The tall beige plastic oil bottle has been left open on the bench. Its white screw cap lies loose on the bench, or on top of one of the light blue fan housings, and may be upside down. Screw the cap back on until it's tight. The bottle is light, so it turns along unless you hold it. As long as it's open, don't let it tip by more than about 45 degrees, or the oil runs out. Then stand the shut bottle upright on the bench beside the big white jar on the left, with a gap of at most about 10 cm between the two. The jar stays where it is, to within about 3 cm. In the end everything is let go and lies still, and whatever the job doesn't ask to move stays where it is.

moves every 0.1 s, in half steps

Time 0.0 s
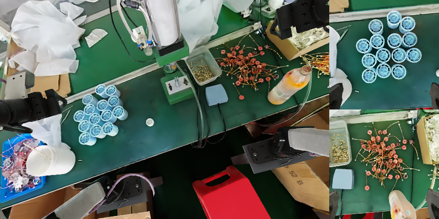C567 R564596337488587548597501523090 L392599294487588545597502524090

R489502495501498502500 L508510500498496499460
R479504488503496505500 L518520501497492497460
R455508475505494510500 L534540504493484494476
R436506463506490514500 L549550504492476491500
R441500466508492515500 L539540503495476495500
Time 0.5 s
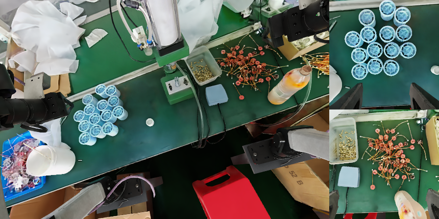C567 R559599335484586548596502527090 L398606294490591540597500525048

R440500468508494517500 L536540504495470495500
R437504467507496519500 L536542506495466495500
R426508462508494521500 L544552504493464494500
R446504472508498517500 L532540503495468495500
R447500474510498517500 L530544504495466496500
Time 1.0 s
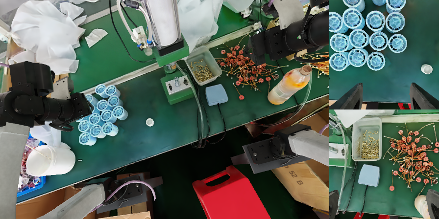C567 R545600326471582550593511536090 L410616295490594532592497538048

R442502477510498517500 L535548508493464494500
R430506469509496519500 L545564509488464492500
R450502479508500515500 L534552506491470495500
R453498482510502517500 L532550505491468495500
R447500481510502517500 L538552507491466495500
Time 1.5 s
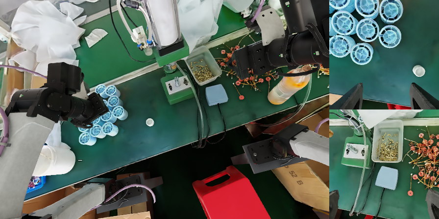C567 R532602319460577550588518543090 L419626296490597524586496552048

R434504471511498520500 L550562506489466495500
R451498482510502515500 L536552504491470495500
R452496486510504517500 L535552502491468495500
R446494485511504520500 L538552505491466495500
R432500474511500520500 L549566504487466494500
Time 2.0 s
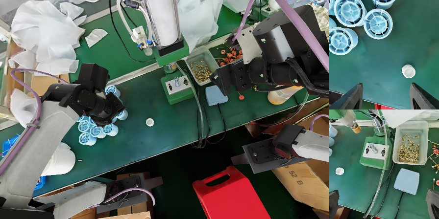C567 R520605312450572549583524551090 L429637298492598516577496564048

R451496484510502517500 L539554501487472494500
R458492494512506518500 L540554499490470493500
R460492495512506518500 L546554501488470490500
R454494487512504518500 L552564498486468492500
R463492491508504515500 L545556496486474492500
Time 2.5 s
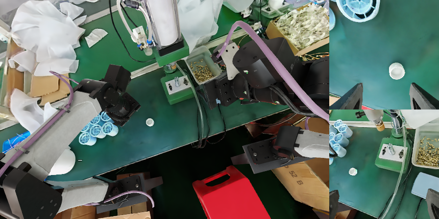C567 R510607306442566549578528556090 L439648300495600508567497574048

R473488501508506515500 L537548494488474492500
R482490505507508512500 L531538494489476495500
R484494504506506508500 L529538494489480495500
R487496502504504507500 L526536491488484497500
R489494503505504505500 L521528492490486497500
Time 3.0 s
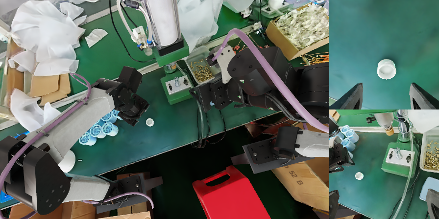C567 R506606305439562550577530556090 L445655301498600504559498581048

R493498502505504505500 L515522490492488500500
R495498503503504503500 L512520489492488500500
R498498506503504503500 L510520488490490499500
R498496506503504503500 L510522488490490499500
R498496506503504503500 L510522488489492501500
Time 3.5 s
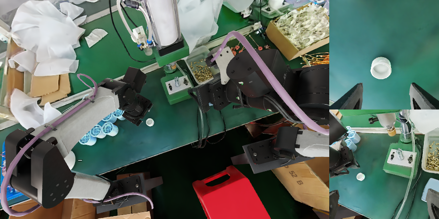C567 R505606305439561550577531556090 L448658301500600503554498584048

R500496506 L508518488491492502500
R501498504 L503512488491494502500
L499508487493494502500
L498508487493496502500
L498506487493496502500
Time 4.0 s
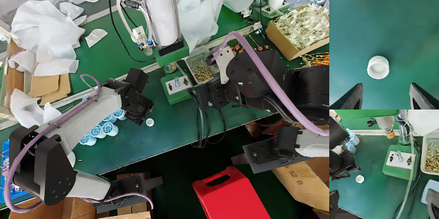C567 R505606306439560552577531555090 L449659301501600502553498585048

L498506487491498504500
L498506487491498504500
L498504487493500502500
L498498493
L499496498
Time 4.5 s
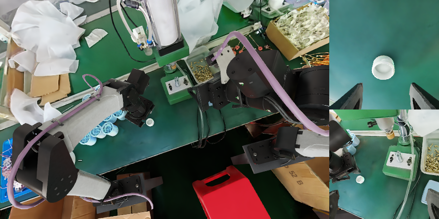C567 R505605306439559552577531555090 L449660300500600499552501585048

L498496499
L500496500
L499496502
L499496502
L501496502
L501496502
L501496502
L501496502
L499496502
L499496502
L499496502
hold
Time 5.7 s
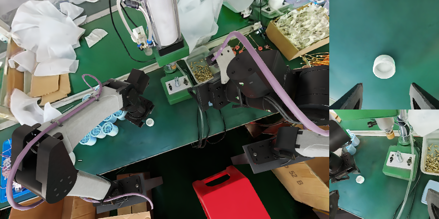C567 R505605306439559552577531555090 L448660299500600499552501585048

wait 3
L502508501
L502514499
L505530497
L506544493
L505560489
L507568491
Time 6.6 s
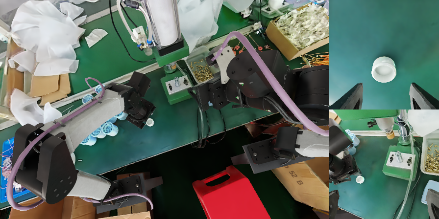C567 R505605306439559552577531555090 L449663299500600500553500585048

L504568495
L503562497
L502548499
L502540499
L501532496
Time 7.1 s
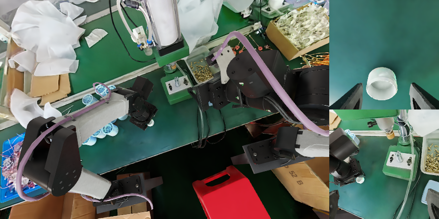C567 R505605306439559552577531555090 L450670299501600501553499585048

L500528494495496503500
L498526491495496503500
L497526489493498502500
L497524489493498502500
L497524489493498502500
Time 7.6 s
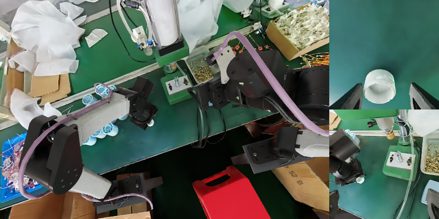C567 R505605306439559552577531555090 L450670300501600501553498585048

R493502496499500502460 L497520489495498503500
R487506494496502505460 L498512493
R474512490494504513465 L501504498
R461514491493508519486
R445516488490510526493 L500502500500500500469
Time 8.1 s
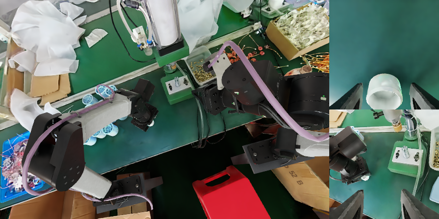C567 R502609302436559549575536555038 L450673298500600499552501585041

R434514489491512533500 L498500499499500502469
R429512492489516538500 L498500499499500502484
R426508491490518543500 L498500499499500502487
R423502492489518545500 L498500499499500502487
R423500492489518547500 L498500499499500502487
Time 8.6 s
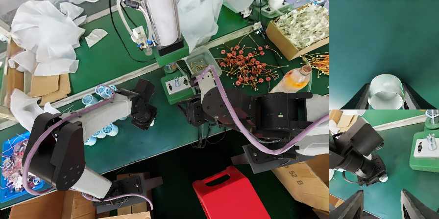C567 R489617296429553546570552548038 L450673298500600499552501586031

R424496495488520549500 L498490499
R425496493488520549500 L498478499
R425494493488518549500 L498452499
R425494493488518549500 L499424502
R429492494488518549500 L494400507
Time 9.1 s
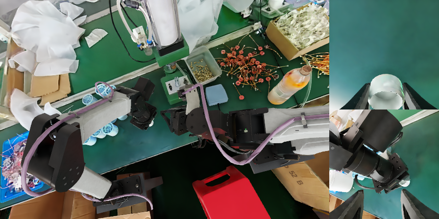C567 R476623292422541547560570539038 L450669298499600497552504585031

R433492493489518547500 L487386502505502497490
R449486498491516539500 L480404496
R452484499491514539500 L461418485
R453488497491514537500 L443426480498504501490
R456494496491514533500 L441430481
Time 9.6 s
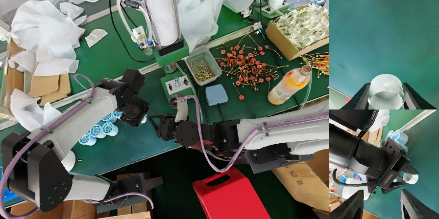C567 R465626289418529549548582531038 L445655297499600497551503586031

R456500496491512531500 L437428482502510499490
R457492498491512533500 L430432482504512499490
R453490497490512535500 L421434479504512499490
R463482500494510527500 L444450484504512499490
R454478495493512533500 L445454482502514499490
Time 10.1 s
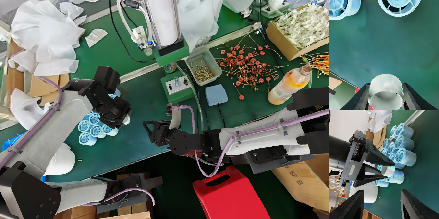C567 R459631286417523550539589525038 L432646293500600497553502585031

R446480493491514537500 L441452481502514499490
R450486494491512533500 L446454486504512499490
R448494491491512533500 L455454489506510500490
R444490492489514538500 L467458493506512500490
R431496488486514542500 L476466495506510500490
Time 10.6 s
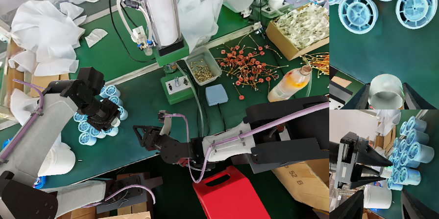C567 R448633283416512553525595518038 L423642290500600496556504582031

R431504486485512544500 L484472499506506500490
R436500498484512541500 L493474502508506500490
R442494506485512537500 L495476505508504500490
R453488511487510532500 L494476507508502500490
R462488516489508524500 L494476507511502499490
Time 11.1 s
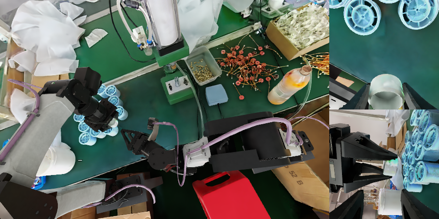C567 R436635281417500556507599510038 L422640290500600496558503581031

R469496520489506516500 L494480507508502500490
R473502521490506512500 L495488503
R476506520493504509500 L499496502
R476512524495506505500
R483514522497504503500
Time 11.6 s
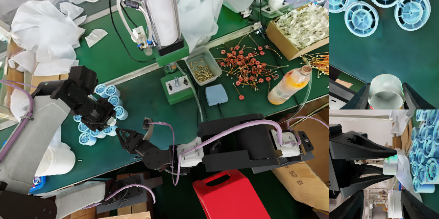C567 R432634282418497557500600505038 L422638291500600499559501581031

R484512520
R484512520498502501500
R479510523496502501500
R482510520
R485514516
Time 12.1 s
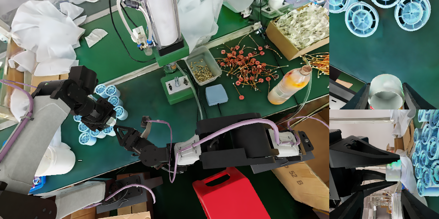C567 R430633284418496558497600502038 L422638291500600499559501581031

R490520512
R491520510
R490518512
R490518512
R493516510
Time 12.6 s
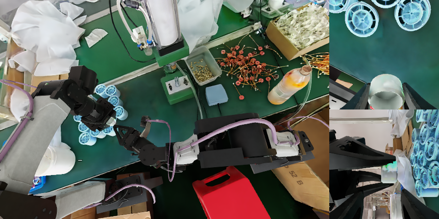C567 R429635284419497558498600502038 L422638291500600499559501581031

R496508505
hold
hold
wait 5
L507500496
L515498492
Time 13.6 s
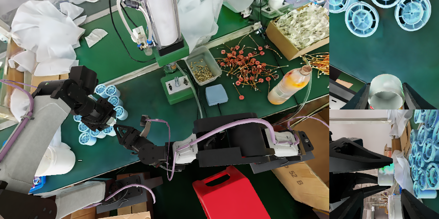C567 R429635285419498558499600502038 L422638291500600499559501581031

L525498484
L531498480
L528496475
L522496473
L512496479
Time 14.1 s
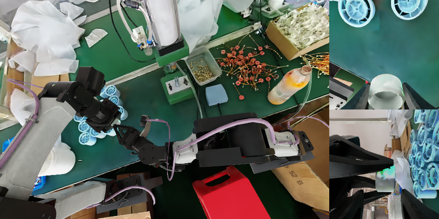C567 R429635285419498558499600502038 L426638289499600499560501580031

L512498479
L517500476
L522500473
L522500475
L517500478499496496490
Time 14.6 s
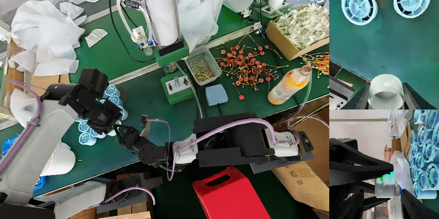C567 R429635285419498559499600502038 L427638288496600500559502581031

L516500482498496493490
L514500481498498493490
L513500485498498493490
L513500485498498493490
L512498487498500493490
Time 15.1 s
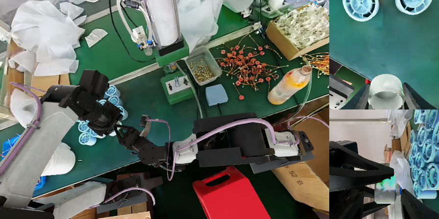C567 R429635285419498558499600502038 L428638286497600499558502581031

L511498491
L508500494
L505500497
L504500499
R500500500500500500475 L504500499
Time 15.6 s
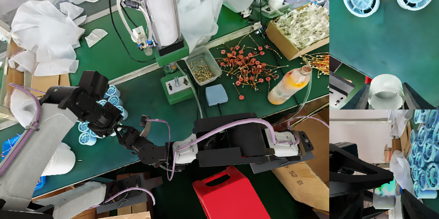C567 R429635285419498558499600502032 L429637285499600499558502581031

R500500500500500500475
R500502500500500500486
R500494500501500502494
R500494500501500502494
R500496500501500502494
R500496500501500502504 L499500502500500500536
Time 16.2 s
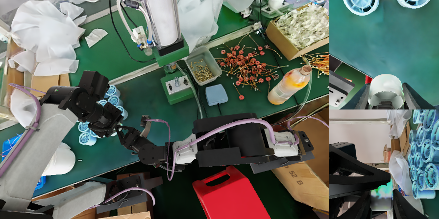C567 R429636285419498558499600502020 L429637285500600499558501581037

R500496500 L499500502500500500536
R500496500526502482500 L498502501501500502524
R501502502553504461500 L491504502
R501504502585506437500 L491504502502498507500
R501504502609508419500 L491506502503498505500
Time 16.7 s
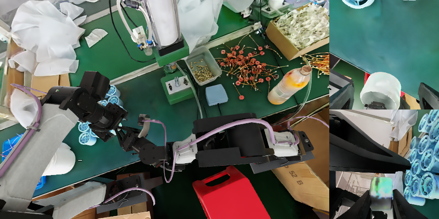C567 R429635285418497558515595527020 L431638285502600498559500581066

R501504502624508409500 L491504504503498505500
R501504502632508403500 L491504504503498505500
R501504504637508400500 L490502505503498505500
R501504502639508399500 L490502505503498505500
R501504502640508397500 L491500504503498505500
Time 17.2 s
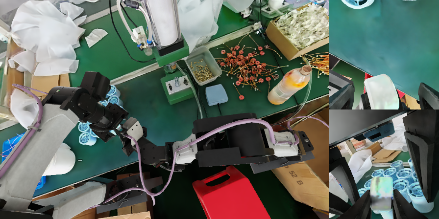C567 R429635285418497557555527579020 L431638285502600498559500581066

R501504502639508399500 L491500504
R501504502639508399500 L493500502
R501504502639508399500 L496500501
R501504502639508399500
R501504502639508399500
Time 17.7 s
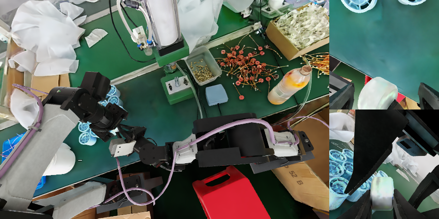C567 R429635285418498558543430558020 L430638285500600499559501581066

R501504502634508401500
R503504503630508404500
R501502502592508433500
R501504502556506458500
R503504503527504479500
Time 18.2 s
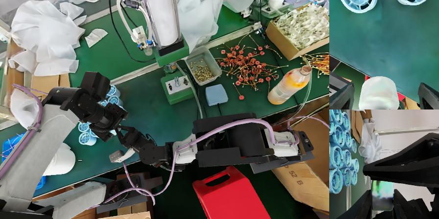C567 R429635285418498558504400502020 L430638285500600499559501581066

R501502504512504489500
R501504504504502495500
R501502504
R501502502
hold
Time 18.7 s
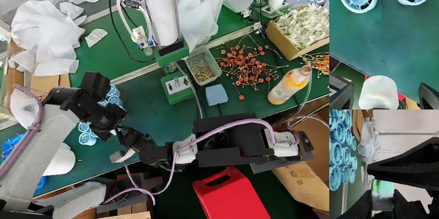C567 R429636285418498558500400497020 L430638285500600499559501581066

hold
hold
hold
R501496502
R501496502
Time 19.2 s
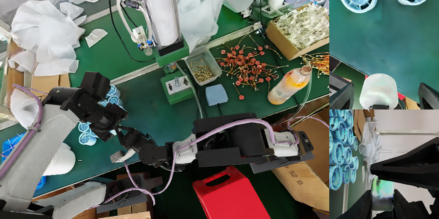C567 R429636285418499558500400498020 L430638285500600499559501581066

R501496502
R502496501 L495494495
L490488491
L490490491
L492494491
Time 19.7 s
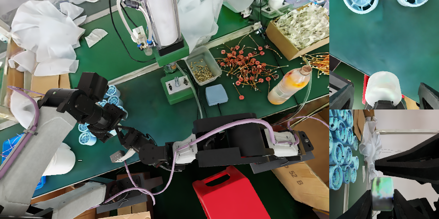C567 R429636285419499558500400498020 L429637285500600500558500582066

L495498495
L497498495
L497498495
L497498495
L497498497498502501460
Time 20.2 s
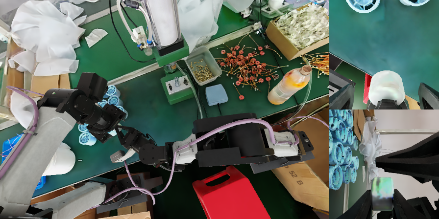C567 R429636285419499558500400498020 L429637284500600499558501581057

L498498499500502500460
L499498502500500500470
L498498501500500500486
L498498501500500500486
L498498501499500502486
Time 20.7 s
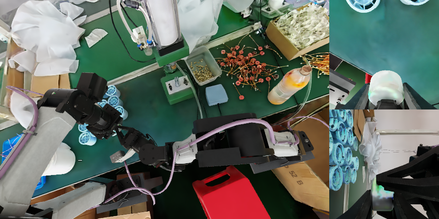C567 R429636285418499558500400498020 L429637284501600499559500581032

R501498502500502500516
R501498502500502500516
R500498500500500500511
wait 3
R505498497 L496502501
R508498494 L493502504
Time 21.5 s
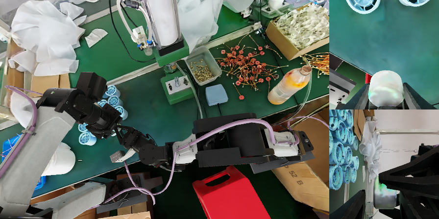C567 R429636285419499558500400498034 L429636284500600499559501581032

R517494490498500501500 L485502510
R526490489493502502500 L477502514
R536480498479506508540 L471496515502494499490
R541470503466510511540 L468490512504488499490
R546462520448514516537 L465482505507478498490
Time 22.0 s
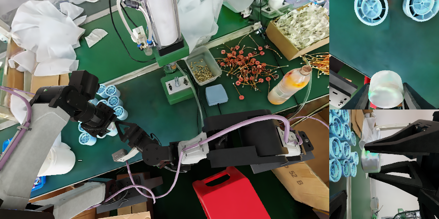C567 R435631286421501561505400508077 L423636286499600498554502584032

R549462533436518519517 L466474501511470499490
R561470542427522521509 L465466492513462498490
R572484546424526520500 L466460488517456499490
R588500554422532519500 L465456486517452499490
R601506554422536519500 L467458484517450499490
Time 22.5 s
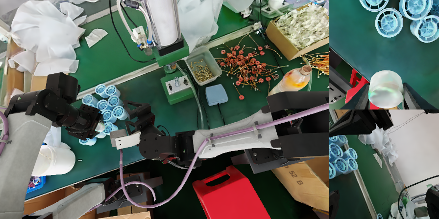C567 R447615293428513568530417547089 L415630283498600504532496595032

R615512550425540522500 L465460486515450498490
R624514548427544523500 L465462484515450498490
R637518545433548524500 L465462486515450498490
R646520544435550525500 L465462486517450499490
R659526541438554526500 L465460486517450499490
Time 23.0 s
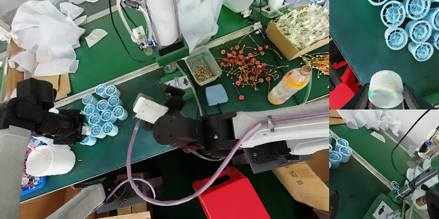C567 R471607301442528576561453564089 L406624279496599510500490599032

R663528541442558527500 L465460486517450499490
R668542546450564521500 L465460486517450499490
R671554551456568516500 L465460486517450499490
R675568558464574508500 L465460486517450499490
R678572561470578502500 L464460488517450499490
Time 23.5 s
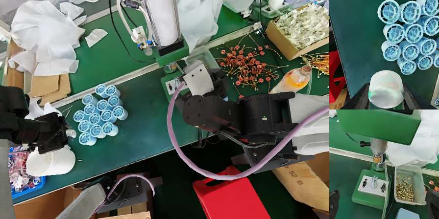C567 R501608311466541585590487542089 L398616275491598515469483593032

R680568556478580498500 L464462488517450499490
R682562546482582497500 L464462488517450499490
R687550531488582497500 L464462488519450499490
R690538521493582496500 L464460488519450499490
R690526505497580495500 L464460488518450501490
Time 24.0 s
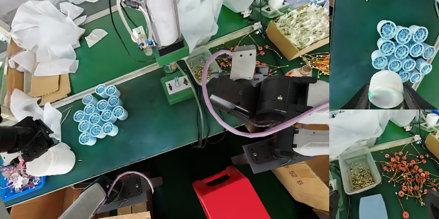C567 R533615321508550586600497493089 L389610271485597518441477577032

R689518494502580492500 L465460490518452501490
R683508478505578491500 L463462490518452501490
R682500469508576488500 L462462489519450499490
R664490460508568486500 L463468491517454499490
R646484455509560482500 L468472497515460498490
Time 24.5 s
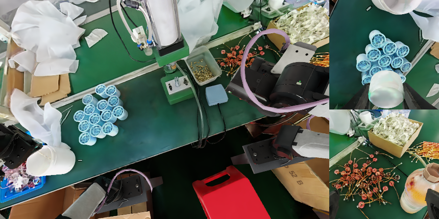C567 R563615319545548575584505446089 L382602266479596520420471553032

R611484461506544481500 L477480502513470499490
R585486466504532478500 L482484505511476499490
R557488477500518479500 L488490507508486500490
R536490483496508478500 L491494508508490500490
R526492489494504477500 L493496509508494500490
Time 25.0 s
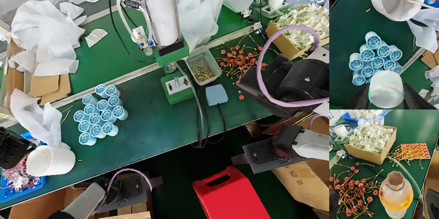C567 R574614315557545568573509433089 L379601266477595519415471544032

R522494490492502477500 L495496509508496502490
R519494491492500477500 L495496509508498502490
R519494491492500479500 L497496512508498502490
R517496492493500481500 L497496512506500502490
R512496493494500486500 L497496510506500502490
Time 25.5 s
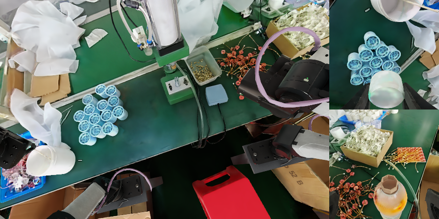C567 R576613314560543568573505432089 L379600266477595520414470542032

R507498496495500490500 L500496508
R505500497495500495500 L500498506
L501498504
hold
hold
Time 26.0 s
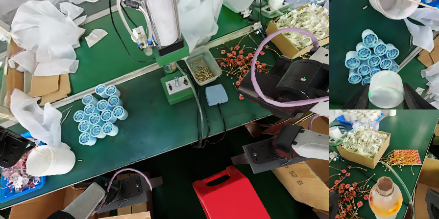C567 R577613313562542567573501432089 L379600267476595522414469541032

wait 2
R499508502500500500500
R501518504502500499500
R506538508507502496500
R507550512512504495500
R507566519516506494500
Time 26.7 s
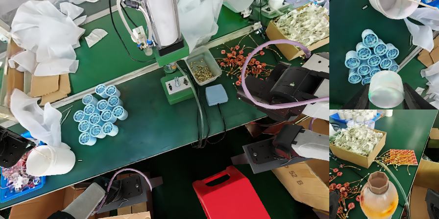C567 R579620313566538565571496430089 L379600267476595522414469541032

R505572524520506495500
R498550522520504497500
R495550526521504498500
R494556529525504499500
R503572526524506496500
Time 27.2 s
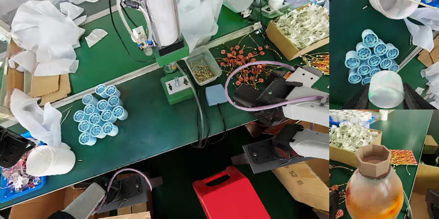C567 R583634315572529563568492427089 L379600267476595522414469541032

R501570525525506499500
R492544527526502503500
R488534526526502505500
R491530524524502505500
R494532519518502503500
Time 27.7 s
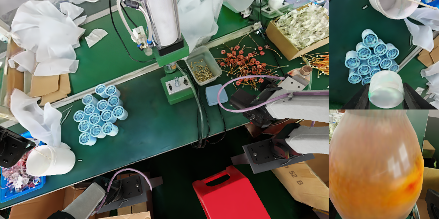C567 R584644317575521563565493425089 L379600267476595522414469541032

R496526515517502505500
R493518517517500505500
R493516517515502504500
R496516513512502501500
R496514513512502501500
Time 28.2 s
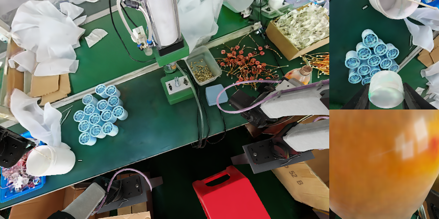C567 R585650318576518562564496423089 L379600267476595522414469541032

R497510512510500503500
R497510510510500503500
R495510511510500503500
R495506511508500502500
R495504509508500502500
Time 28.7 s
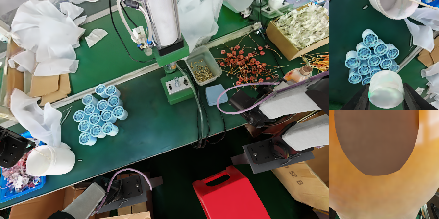C567 R585652319577516562563497423089 L379600267476595522414469541032

R496500507507500504500
R494498507505500504500
R496498505
R496498505
R496498505
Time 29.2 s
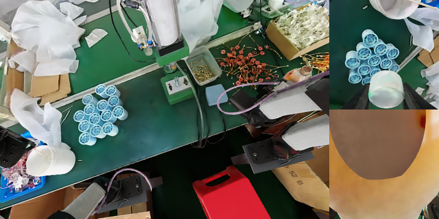C567 R585652319577516562563498423089 L379600267476595522414469541032

R497498503
R497498503
R497498503
hold
hold
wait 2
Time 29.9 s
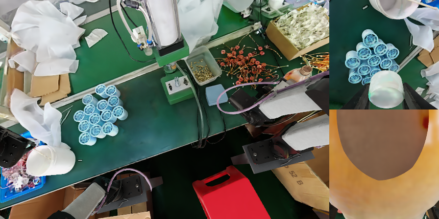C567 R584652320576516563563499423089 L379600267476595522414469541032

hold
hold
R501500498500500500460
R501500498501500498460
R501502498501500498477
R500502500500500500486
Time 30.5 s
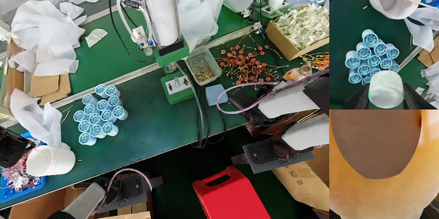C567 R584652320577515562563500422062 L379600267476595522414469541032

R500502500500500500486
R500502500500498500486
R500496500
R501490498
R496474499
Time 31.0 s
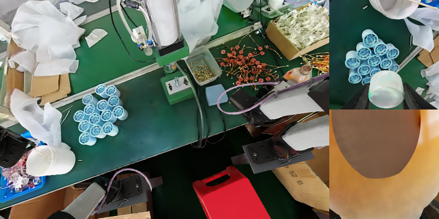C567 R584651320576514563563501423062 L379600267476595522414469541032

R494464500496496499490
R480452503496488499490
R467448505496480499490
R447454510493468494490
R434458512490460491490
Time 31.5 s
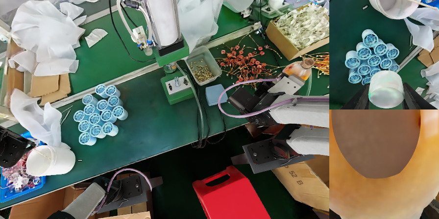C567 R578641321568514572572505431062 L379600267476595522414469541032

R425462516490454491490
R420464517490452491490
R416472516490450491490
R407472519490446491490
R400476515492444491490
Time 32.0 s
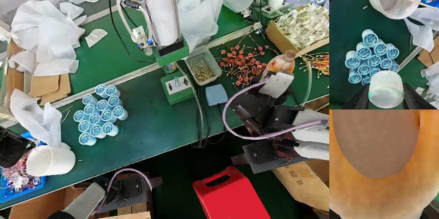C567 R564634323543514589590502456062 L379600267476595522414469541032

R395474509495442495490
R389476502497442497490
R389480495498442499490
R416486495499458502490
R417488493501458504490
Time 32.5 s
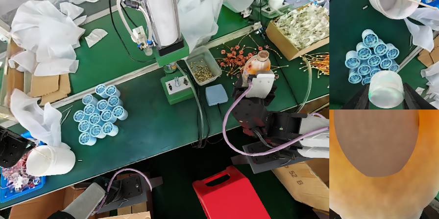C567 R547630323515514598599497486062 L379600267476595522414469541032

R410486489500454506490
R422488490500460506490
R416484488500456508490
R406482486500452508490
R418484487500458508490
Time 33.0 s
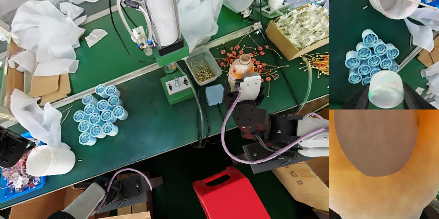C567 R534630321493515599600495508062 L379600267476595522414469541032

R411482483499454510490
R402476480501450513490
R414474481502456513490
R404472479502454513490
R397468475502452515490
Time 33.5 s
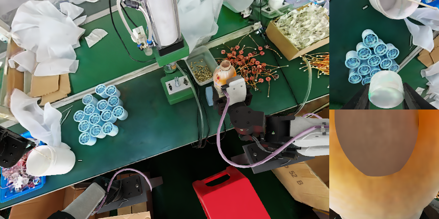C567 R522632318473519594595492529062 L379600267476595522414469541032

R399464473503454518490
R393458467502454521490
R388456464504454522490
R382454460504454524490
R381454458504454524490
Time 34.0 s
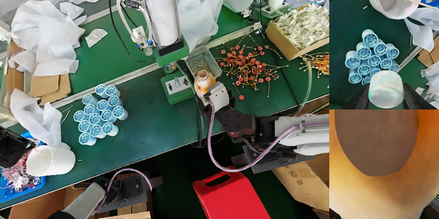C567 R509634314455522587587491548062 L379600267476595522414469541032

R382454456503454526490
R380452453503452526490
R407450463503462526490
R405450460504462524490
R400450457504460524490
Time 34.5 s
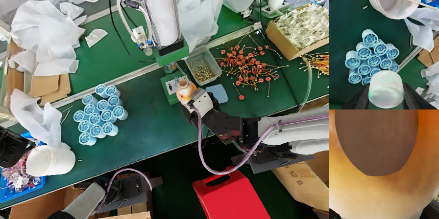C567 R494634308439522576577494564062 L379600267476595522414469541032

R387456451502456521490
R410456460502462521490
R411454456502462523490
R406454452502460523490
R390458448502454521490
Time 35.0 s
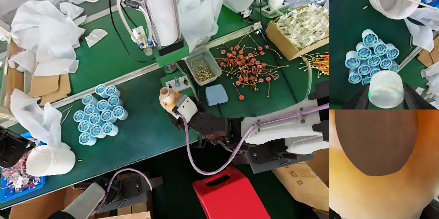C567 R478636303425523563563495577062 L379600267476595522414469541032

R411454454504462522490
R412454452504462522490
R409456447504462522490
R394460442502458521490
R417456449502466521490
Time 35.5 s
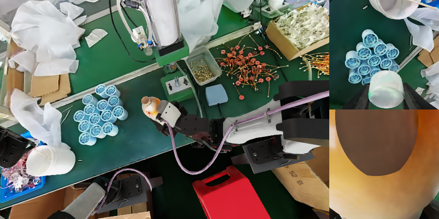C567 R463638297416523549550497587062 L379600267476595522414469541032

R419458448502466521490
R414460444502466521490
R399466438502464521490
R421462448503470520490
R424460447505470520490
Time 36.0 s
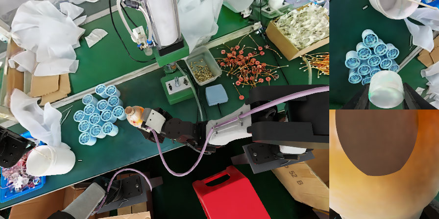C567 R450639291410523538538498592062 L379600267476595522414469541032

R420462446503470520490
R404468437503466520490
R426470446503470518490
R429472444501470517490
R425476443502470515490
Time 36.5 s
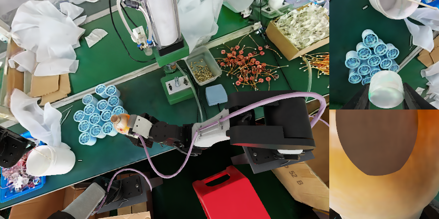C567 R437640285406520528528500596062 L379600267476595522414469541032

R408478436502468515490
R431476445502472513490
R432480445502472513490 L502502499
R428482446502472513490 L504502499
R416484445502472513490 L505504497
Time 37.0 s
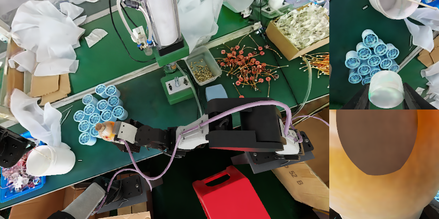C567 R423642279404519518518500598062 L379600267476595522414469541032

R413486442502472513490 L510508495
R413486442503474511490 L514512494501500498490
R425484449501478511490 L516514494
R425486451501478511490 L518516495499500496490
R421488450501480511490 L520520495
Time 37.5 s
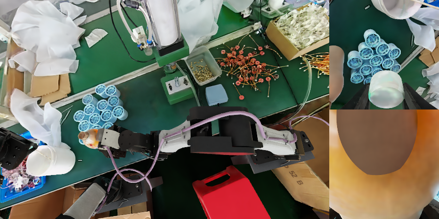C567 R408644274402518511511501599062 L381601266476595522414469541032

R430488455501480511490 L520520495
R430490453502480509490 L521520493499498496490
R434492454502480509490 L519518493
R432488455501482511490 L519520493499498496490
R453486461501484511490 L514516496
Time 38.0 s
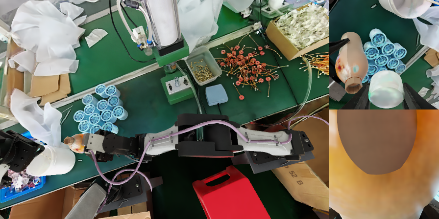C567 R395646270402518507507501600062 L384603264478595522414471541032

R461488462502484509490 L511514497
R464486465502484509490 L509514498
R462480464503484511490 L511516497499500496490
R466480465503484511490 L509514496
R471480465503484511490 L509512498
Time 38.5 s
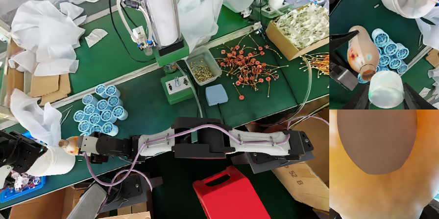C567 R390648268402519505505501600062 L386604264479595522414471541032

R476480466501486513490 L509512498
R478480467501486513490 L509512498
R476478466501486513490 L509512498
R474476468501486513490 L508512500
R478474469501486513490 L508512500
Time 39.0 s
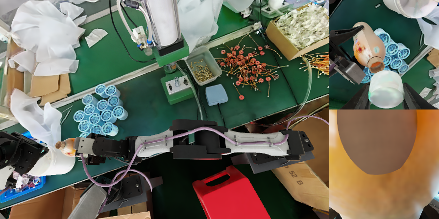C567 R386649267402519504504501600062 L387605263479595522414471542032

R484474470501486513490 L506510500
R489476472501486513490 L504510499
R492474471501486513490 L504510501
R491474473502486515490 L504510501
R491474473502488515490 L502508501
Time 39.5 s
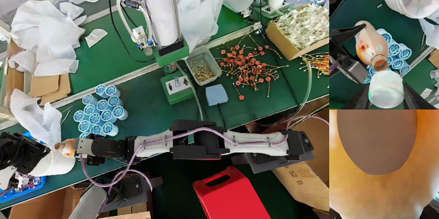C567 R386649266402519502502501600062 L387606263480596521413472542032

R492472477502490515490
R493472481501492513490
R495474490501496511490
R496482499500498506490
R499494504
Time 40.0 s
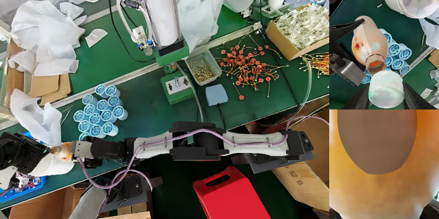C567 R384645263401513497498500600062 L387606263479596521413472542032

R501504504
R503506505
R503506505
R501506504
R501506504
R501506504
R501506504
R502506501
R502506501
R502506501
R502506501
R502506501
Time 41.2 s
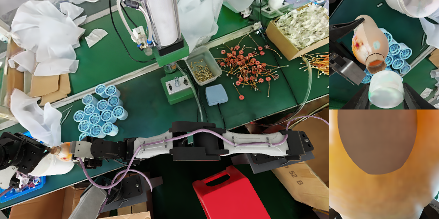C567 R384645263401513497497500600062 L387606263480596522413472542032

R502504501
hold
hold
hold
hold
hold
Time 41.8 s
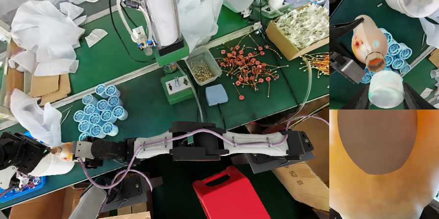C567 R385646263401514497497500600062 L387606263480596522413472542032

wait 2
R500502500 L500506500497498497490
R500506500 L500512500493498494490
R500506500 L500512500493498494490
R498510499501500498490 L499516498493498494490
R498514499 L499520498492498491490
R498520499499500496490 L499522498490498491490
R498524499 L498522499490498491490
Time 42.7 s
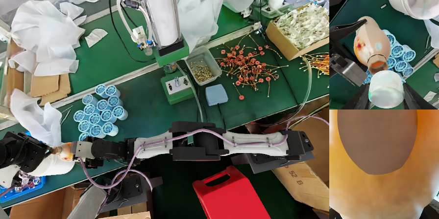C567 R385647263401515497497500600062 L387609264483597518412477542032

R498526499 L499522498490498491490
R498530499 L499522496492498491490
R498530501 L499518496491498493490
R498530501 L497518497491498493490
R498522501 L496516499493498494490
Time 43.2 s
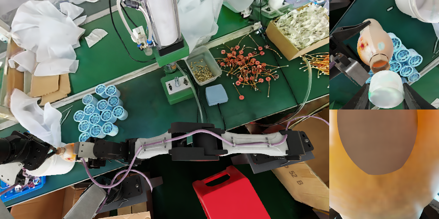C567 R385651263402517497497500600062 L387612264487598514411482543032

R498520499 L496512499495498496490
R496516499 L497506497
R496516499 L496502499
R496520499 L496502499
R498526501 L497502497
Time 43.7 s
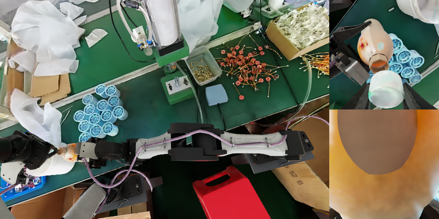C567 R385652263401516497497500600062 L387613264489599512411484543032

R498526501 L497502497
R498526501
R500500500500500500490 L500500500
hold
hold
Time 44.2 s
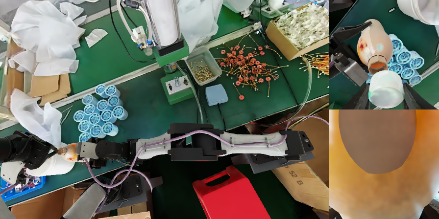C567 R385652263401515497497500600062 L386614264489599512411485542032

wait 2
L502504499497502497490
L502510499495502495490
L505514497492502491490
L507518496491504489490
L510518495491504489490
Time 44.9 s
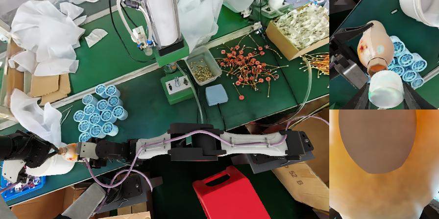C567 R385652263401515497497500600062 L386615264492599509410489542032

L510518495489504488490
L512520495489504488490
L510516495490504491490
L510518495492502491490
L510518495492504491490
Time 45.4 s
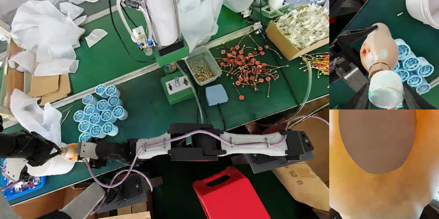C567 R385652263401515497497500600062 L386618264496600504410495543032

L510516495492504491490
L507518496493504494490
L505522497493502494490
L501524498495502496490
L496524499
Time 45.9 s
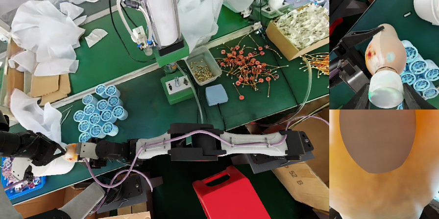C567 R385652263401515497497500600062 L388621263500600501410500544032

L498518499496502499490
L500500500500500500490
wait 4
L500504500
L500508500
L500514500
L500518500500532500490
L500520500499562502490
L500524500498590501490
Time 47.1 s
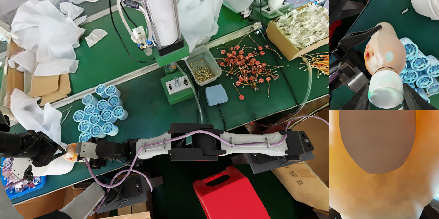C567 R385652263401515498498501600062 L388621264499600503416497554032

L499526498494606500490
L497530497492614500490
L497530497492616500490
L499528498492618500490
L499528498492618500490
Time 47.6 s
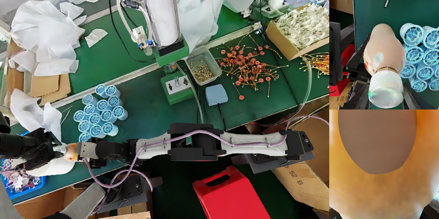C567 R385652263401515498498501600062 L389621263499600504466496594032

L499528498492618500490
L499528498492618500490
L498530499494618500490
L498530499494618500490
L498530499494618500490
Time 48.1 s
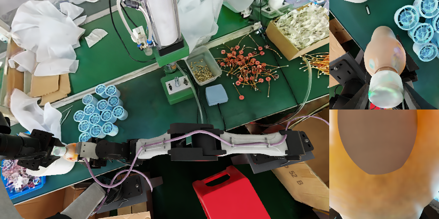C567 R385652263401515498498501600062 L389621263497600504532497595032

L498530501492618498490
L499530502492618498490
L501528504494616498490
L501528504495616496490
L501526504495614496490
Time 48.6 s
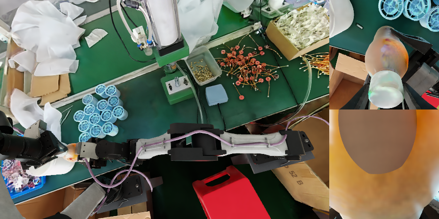C567 R385652263401515497497500600062 L389623262497600502585501553032

L502526507497616497490
L502526507497616497490
L502526507497618497490
L502528507495618495490
L505528505495620495490
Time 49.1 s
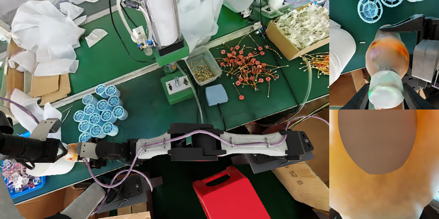C567 R385652263401515497497500600062 L388623261496600502599504491032

L505528505497620495490
L505528505495620495490
L507528506495622495490
L507528506496594493490
L507528504498568493490
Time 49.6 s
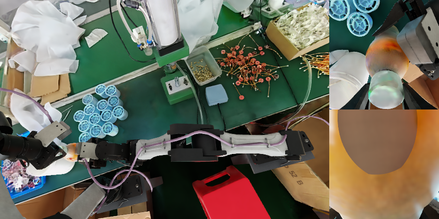C567 R385652263401515500500501600062 L387623262497600503582505443032

R500500494 L500500500500500500490
R500500494500492500490 L500500500500500500490
R500500492500490500490 L499500502
R500500494500494500490 L497502503
R500500494 L497502503
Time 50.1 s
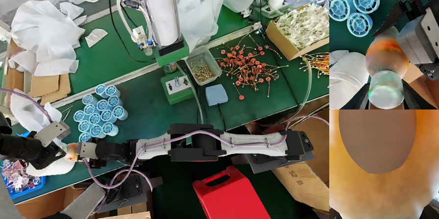C567 R385652263401515499499501600062 L387623262497600503583504444032

R500500494 L497502503500506500490
R499502496 L497502503500508500490
R499500496 L499502504500508500490
R499500496 L499502504500524500490
R499500496 L497502503498540501490
L497502503498556501490
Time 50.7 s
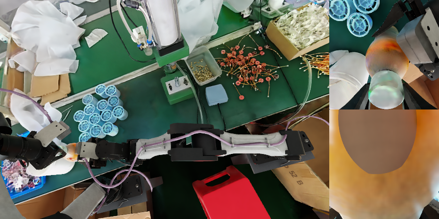C567 R385652263401515498498501600062 L387623262497600504582504444032

L497502503498570501490
L500500500500500500490
R499500496 L500500500500500500490
R499500496
hold
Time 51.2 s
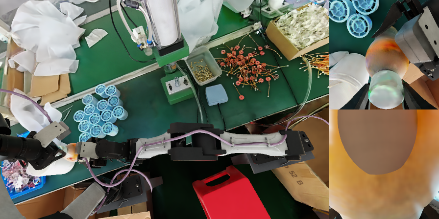C567 R385652263401515497497501600062 L387623262498600504582504443032

R501500504
R500500506 L500500500500506500490
R500500506 L500500500500506500490
R500500506 L500500500500506500521
R500500506 L500500500500506500521
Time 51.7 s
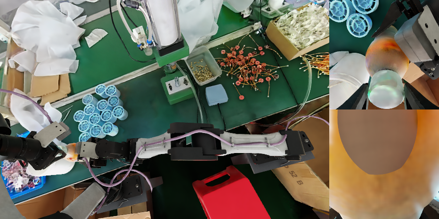C567 R385652263401515496496501600062 L387623261497600503581504441043

R500500506500504500528 L501500502500504500516
R500500506500504500528 L503500503
R500500506500504500520 L503496505
R499496504 L503492503
R507492504 L503480503506496502500
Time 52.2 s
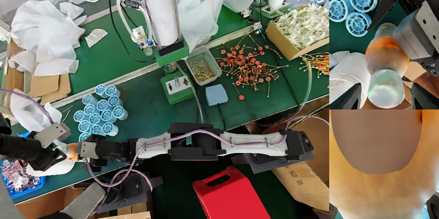C567 R385653263401516496496501600089 L387623261497600502579504439051

R515490504 L503468505509496505500
R538484505 L501450504516496511500
R553462505500502506500 L503438505521496514500
R561424505500502515500 L506438502522496517500
R553390505500502523500 L506446502521496514500
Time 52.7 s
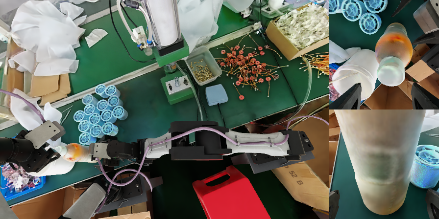C567 R396662263403526496496501600089 L386615262489599510578515440051

R544386504499502525500 L506458502518496511500
R526404505500502523500 L503470503513496506500
R524424505501502519500 L503476505511496505500
R524440505500502515500 L502478507510496503500
R527448506501502511500 L502480507512496503500
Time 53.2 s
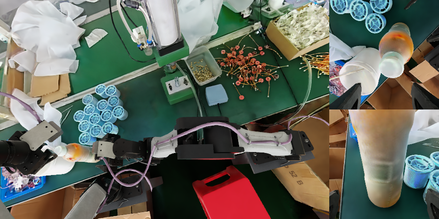C567 R402655263402521496496501600089 L387612261485598514578520440051

R522440504501502513500 L501478504512496503500
R517434505500502515500 L503480505512496503500
R513436504500502515500 L502480507512498503500
R513440504500502515500 L502482507510498503500
R515444504501502513500 L502484507510498503500
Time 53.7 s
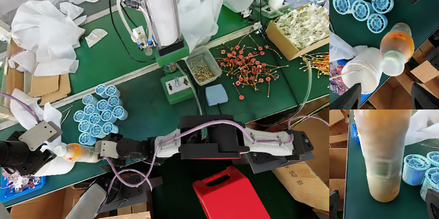C567 R406652263402520496496501600089 L387611261484598515577521440051

R517446505501502513500 L502484507510496503500
R511446505501502513500 L502484507510496503500
R505446504501502513500 L502486507508498502500
R503448505501502513500 L503492505506496500500
R503450505501502513500
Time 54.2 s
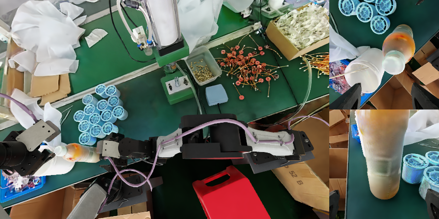C567 R407652263402520496496501600089 L387609262483597518577524441051

R503452505501502513500
R503452505501502511500
R501456502499502510500
R499468504500502508500
R499488502
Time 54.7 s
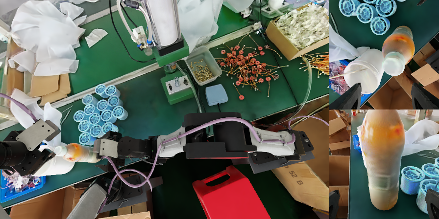C567 R407644263401514497497501600089 L387609262484597518578524443051

R501508502
R502514501
R502514501
R500510500
R500510500
R500510500
R500510500
R500510500
R500510500
R500510500
R500508500
R501508498
R500508500
R500508500
R500508500
R501508498
R501508498
R500506500
R500506500
R500506500
R500506500
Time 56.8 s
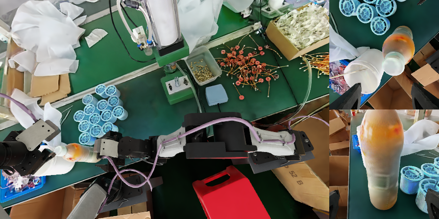C567 R407645264401514497497501600089 L387609262484597518578524443051

R500504500
hold
hold
hold
hold
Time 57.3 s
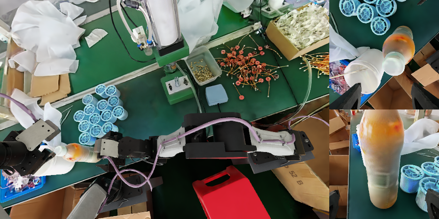C567 R407646264401515497497501600089 L387609262484597519578524443051

done
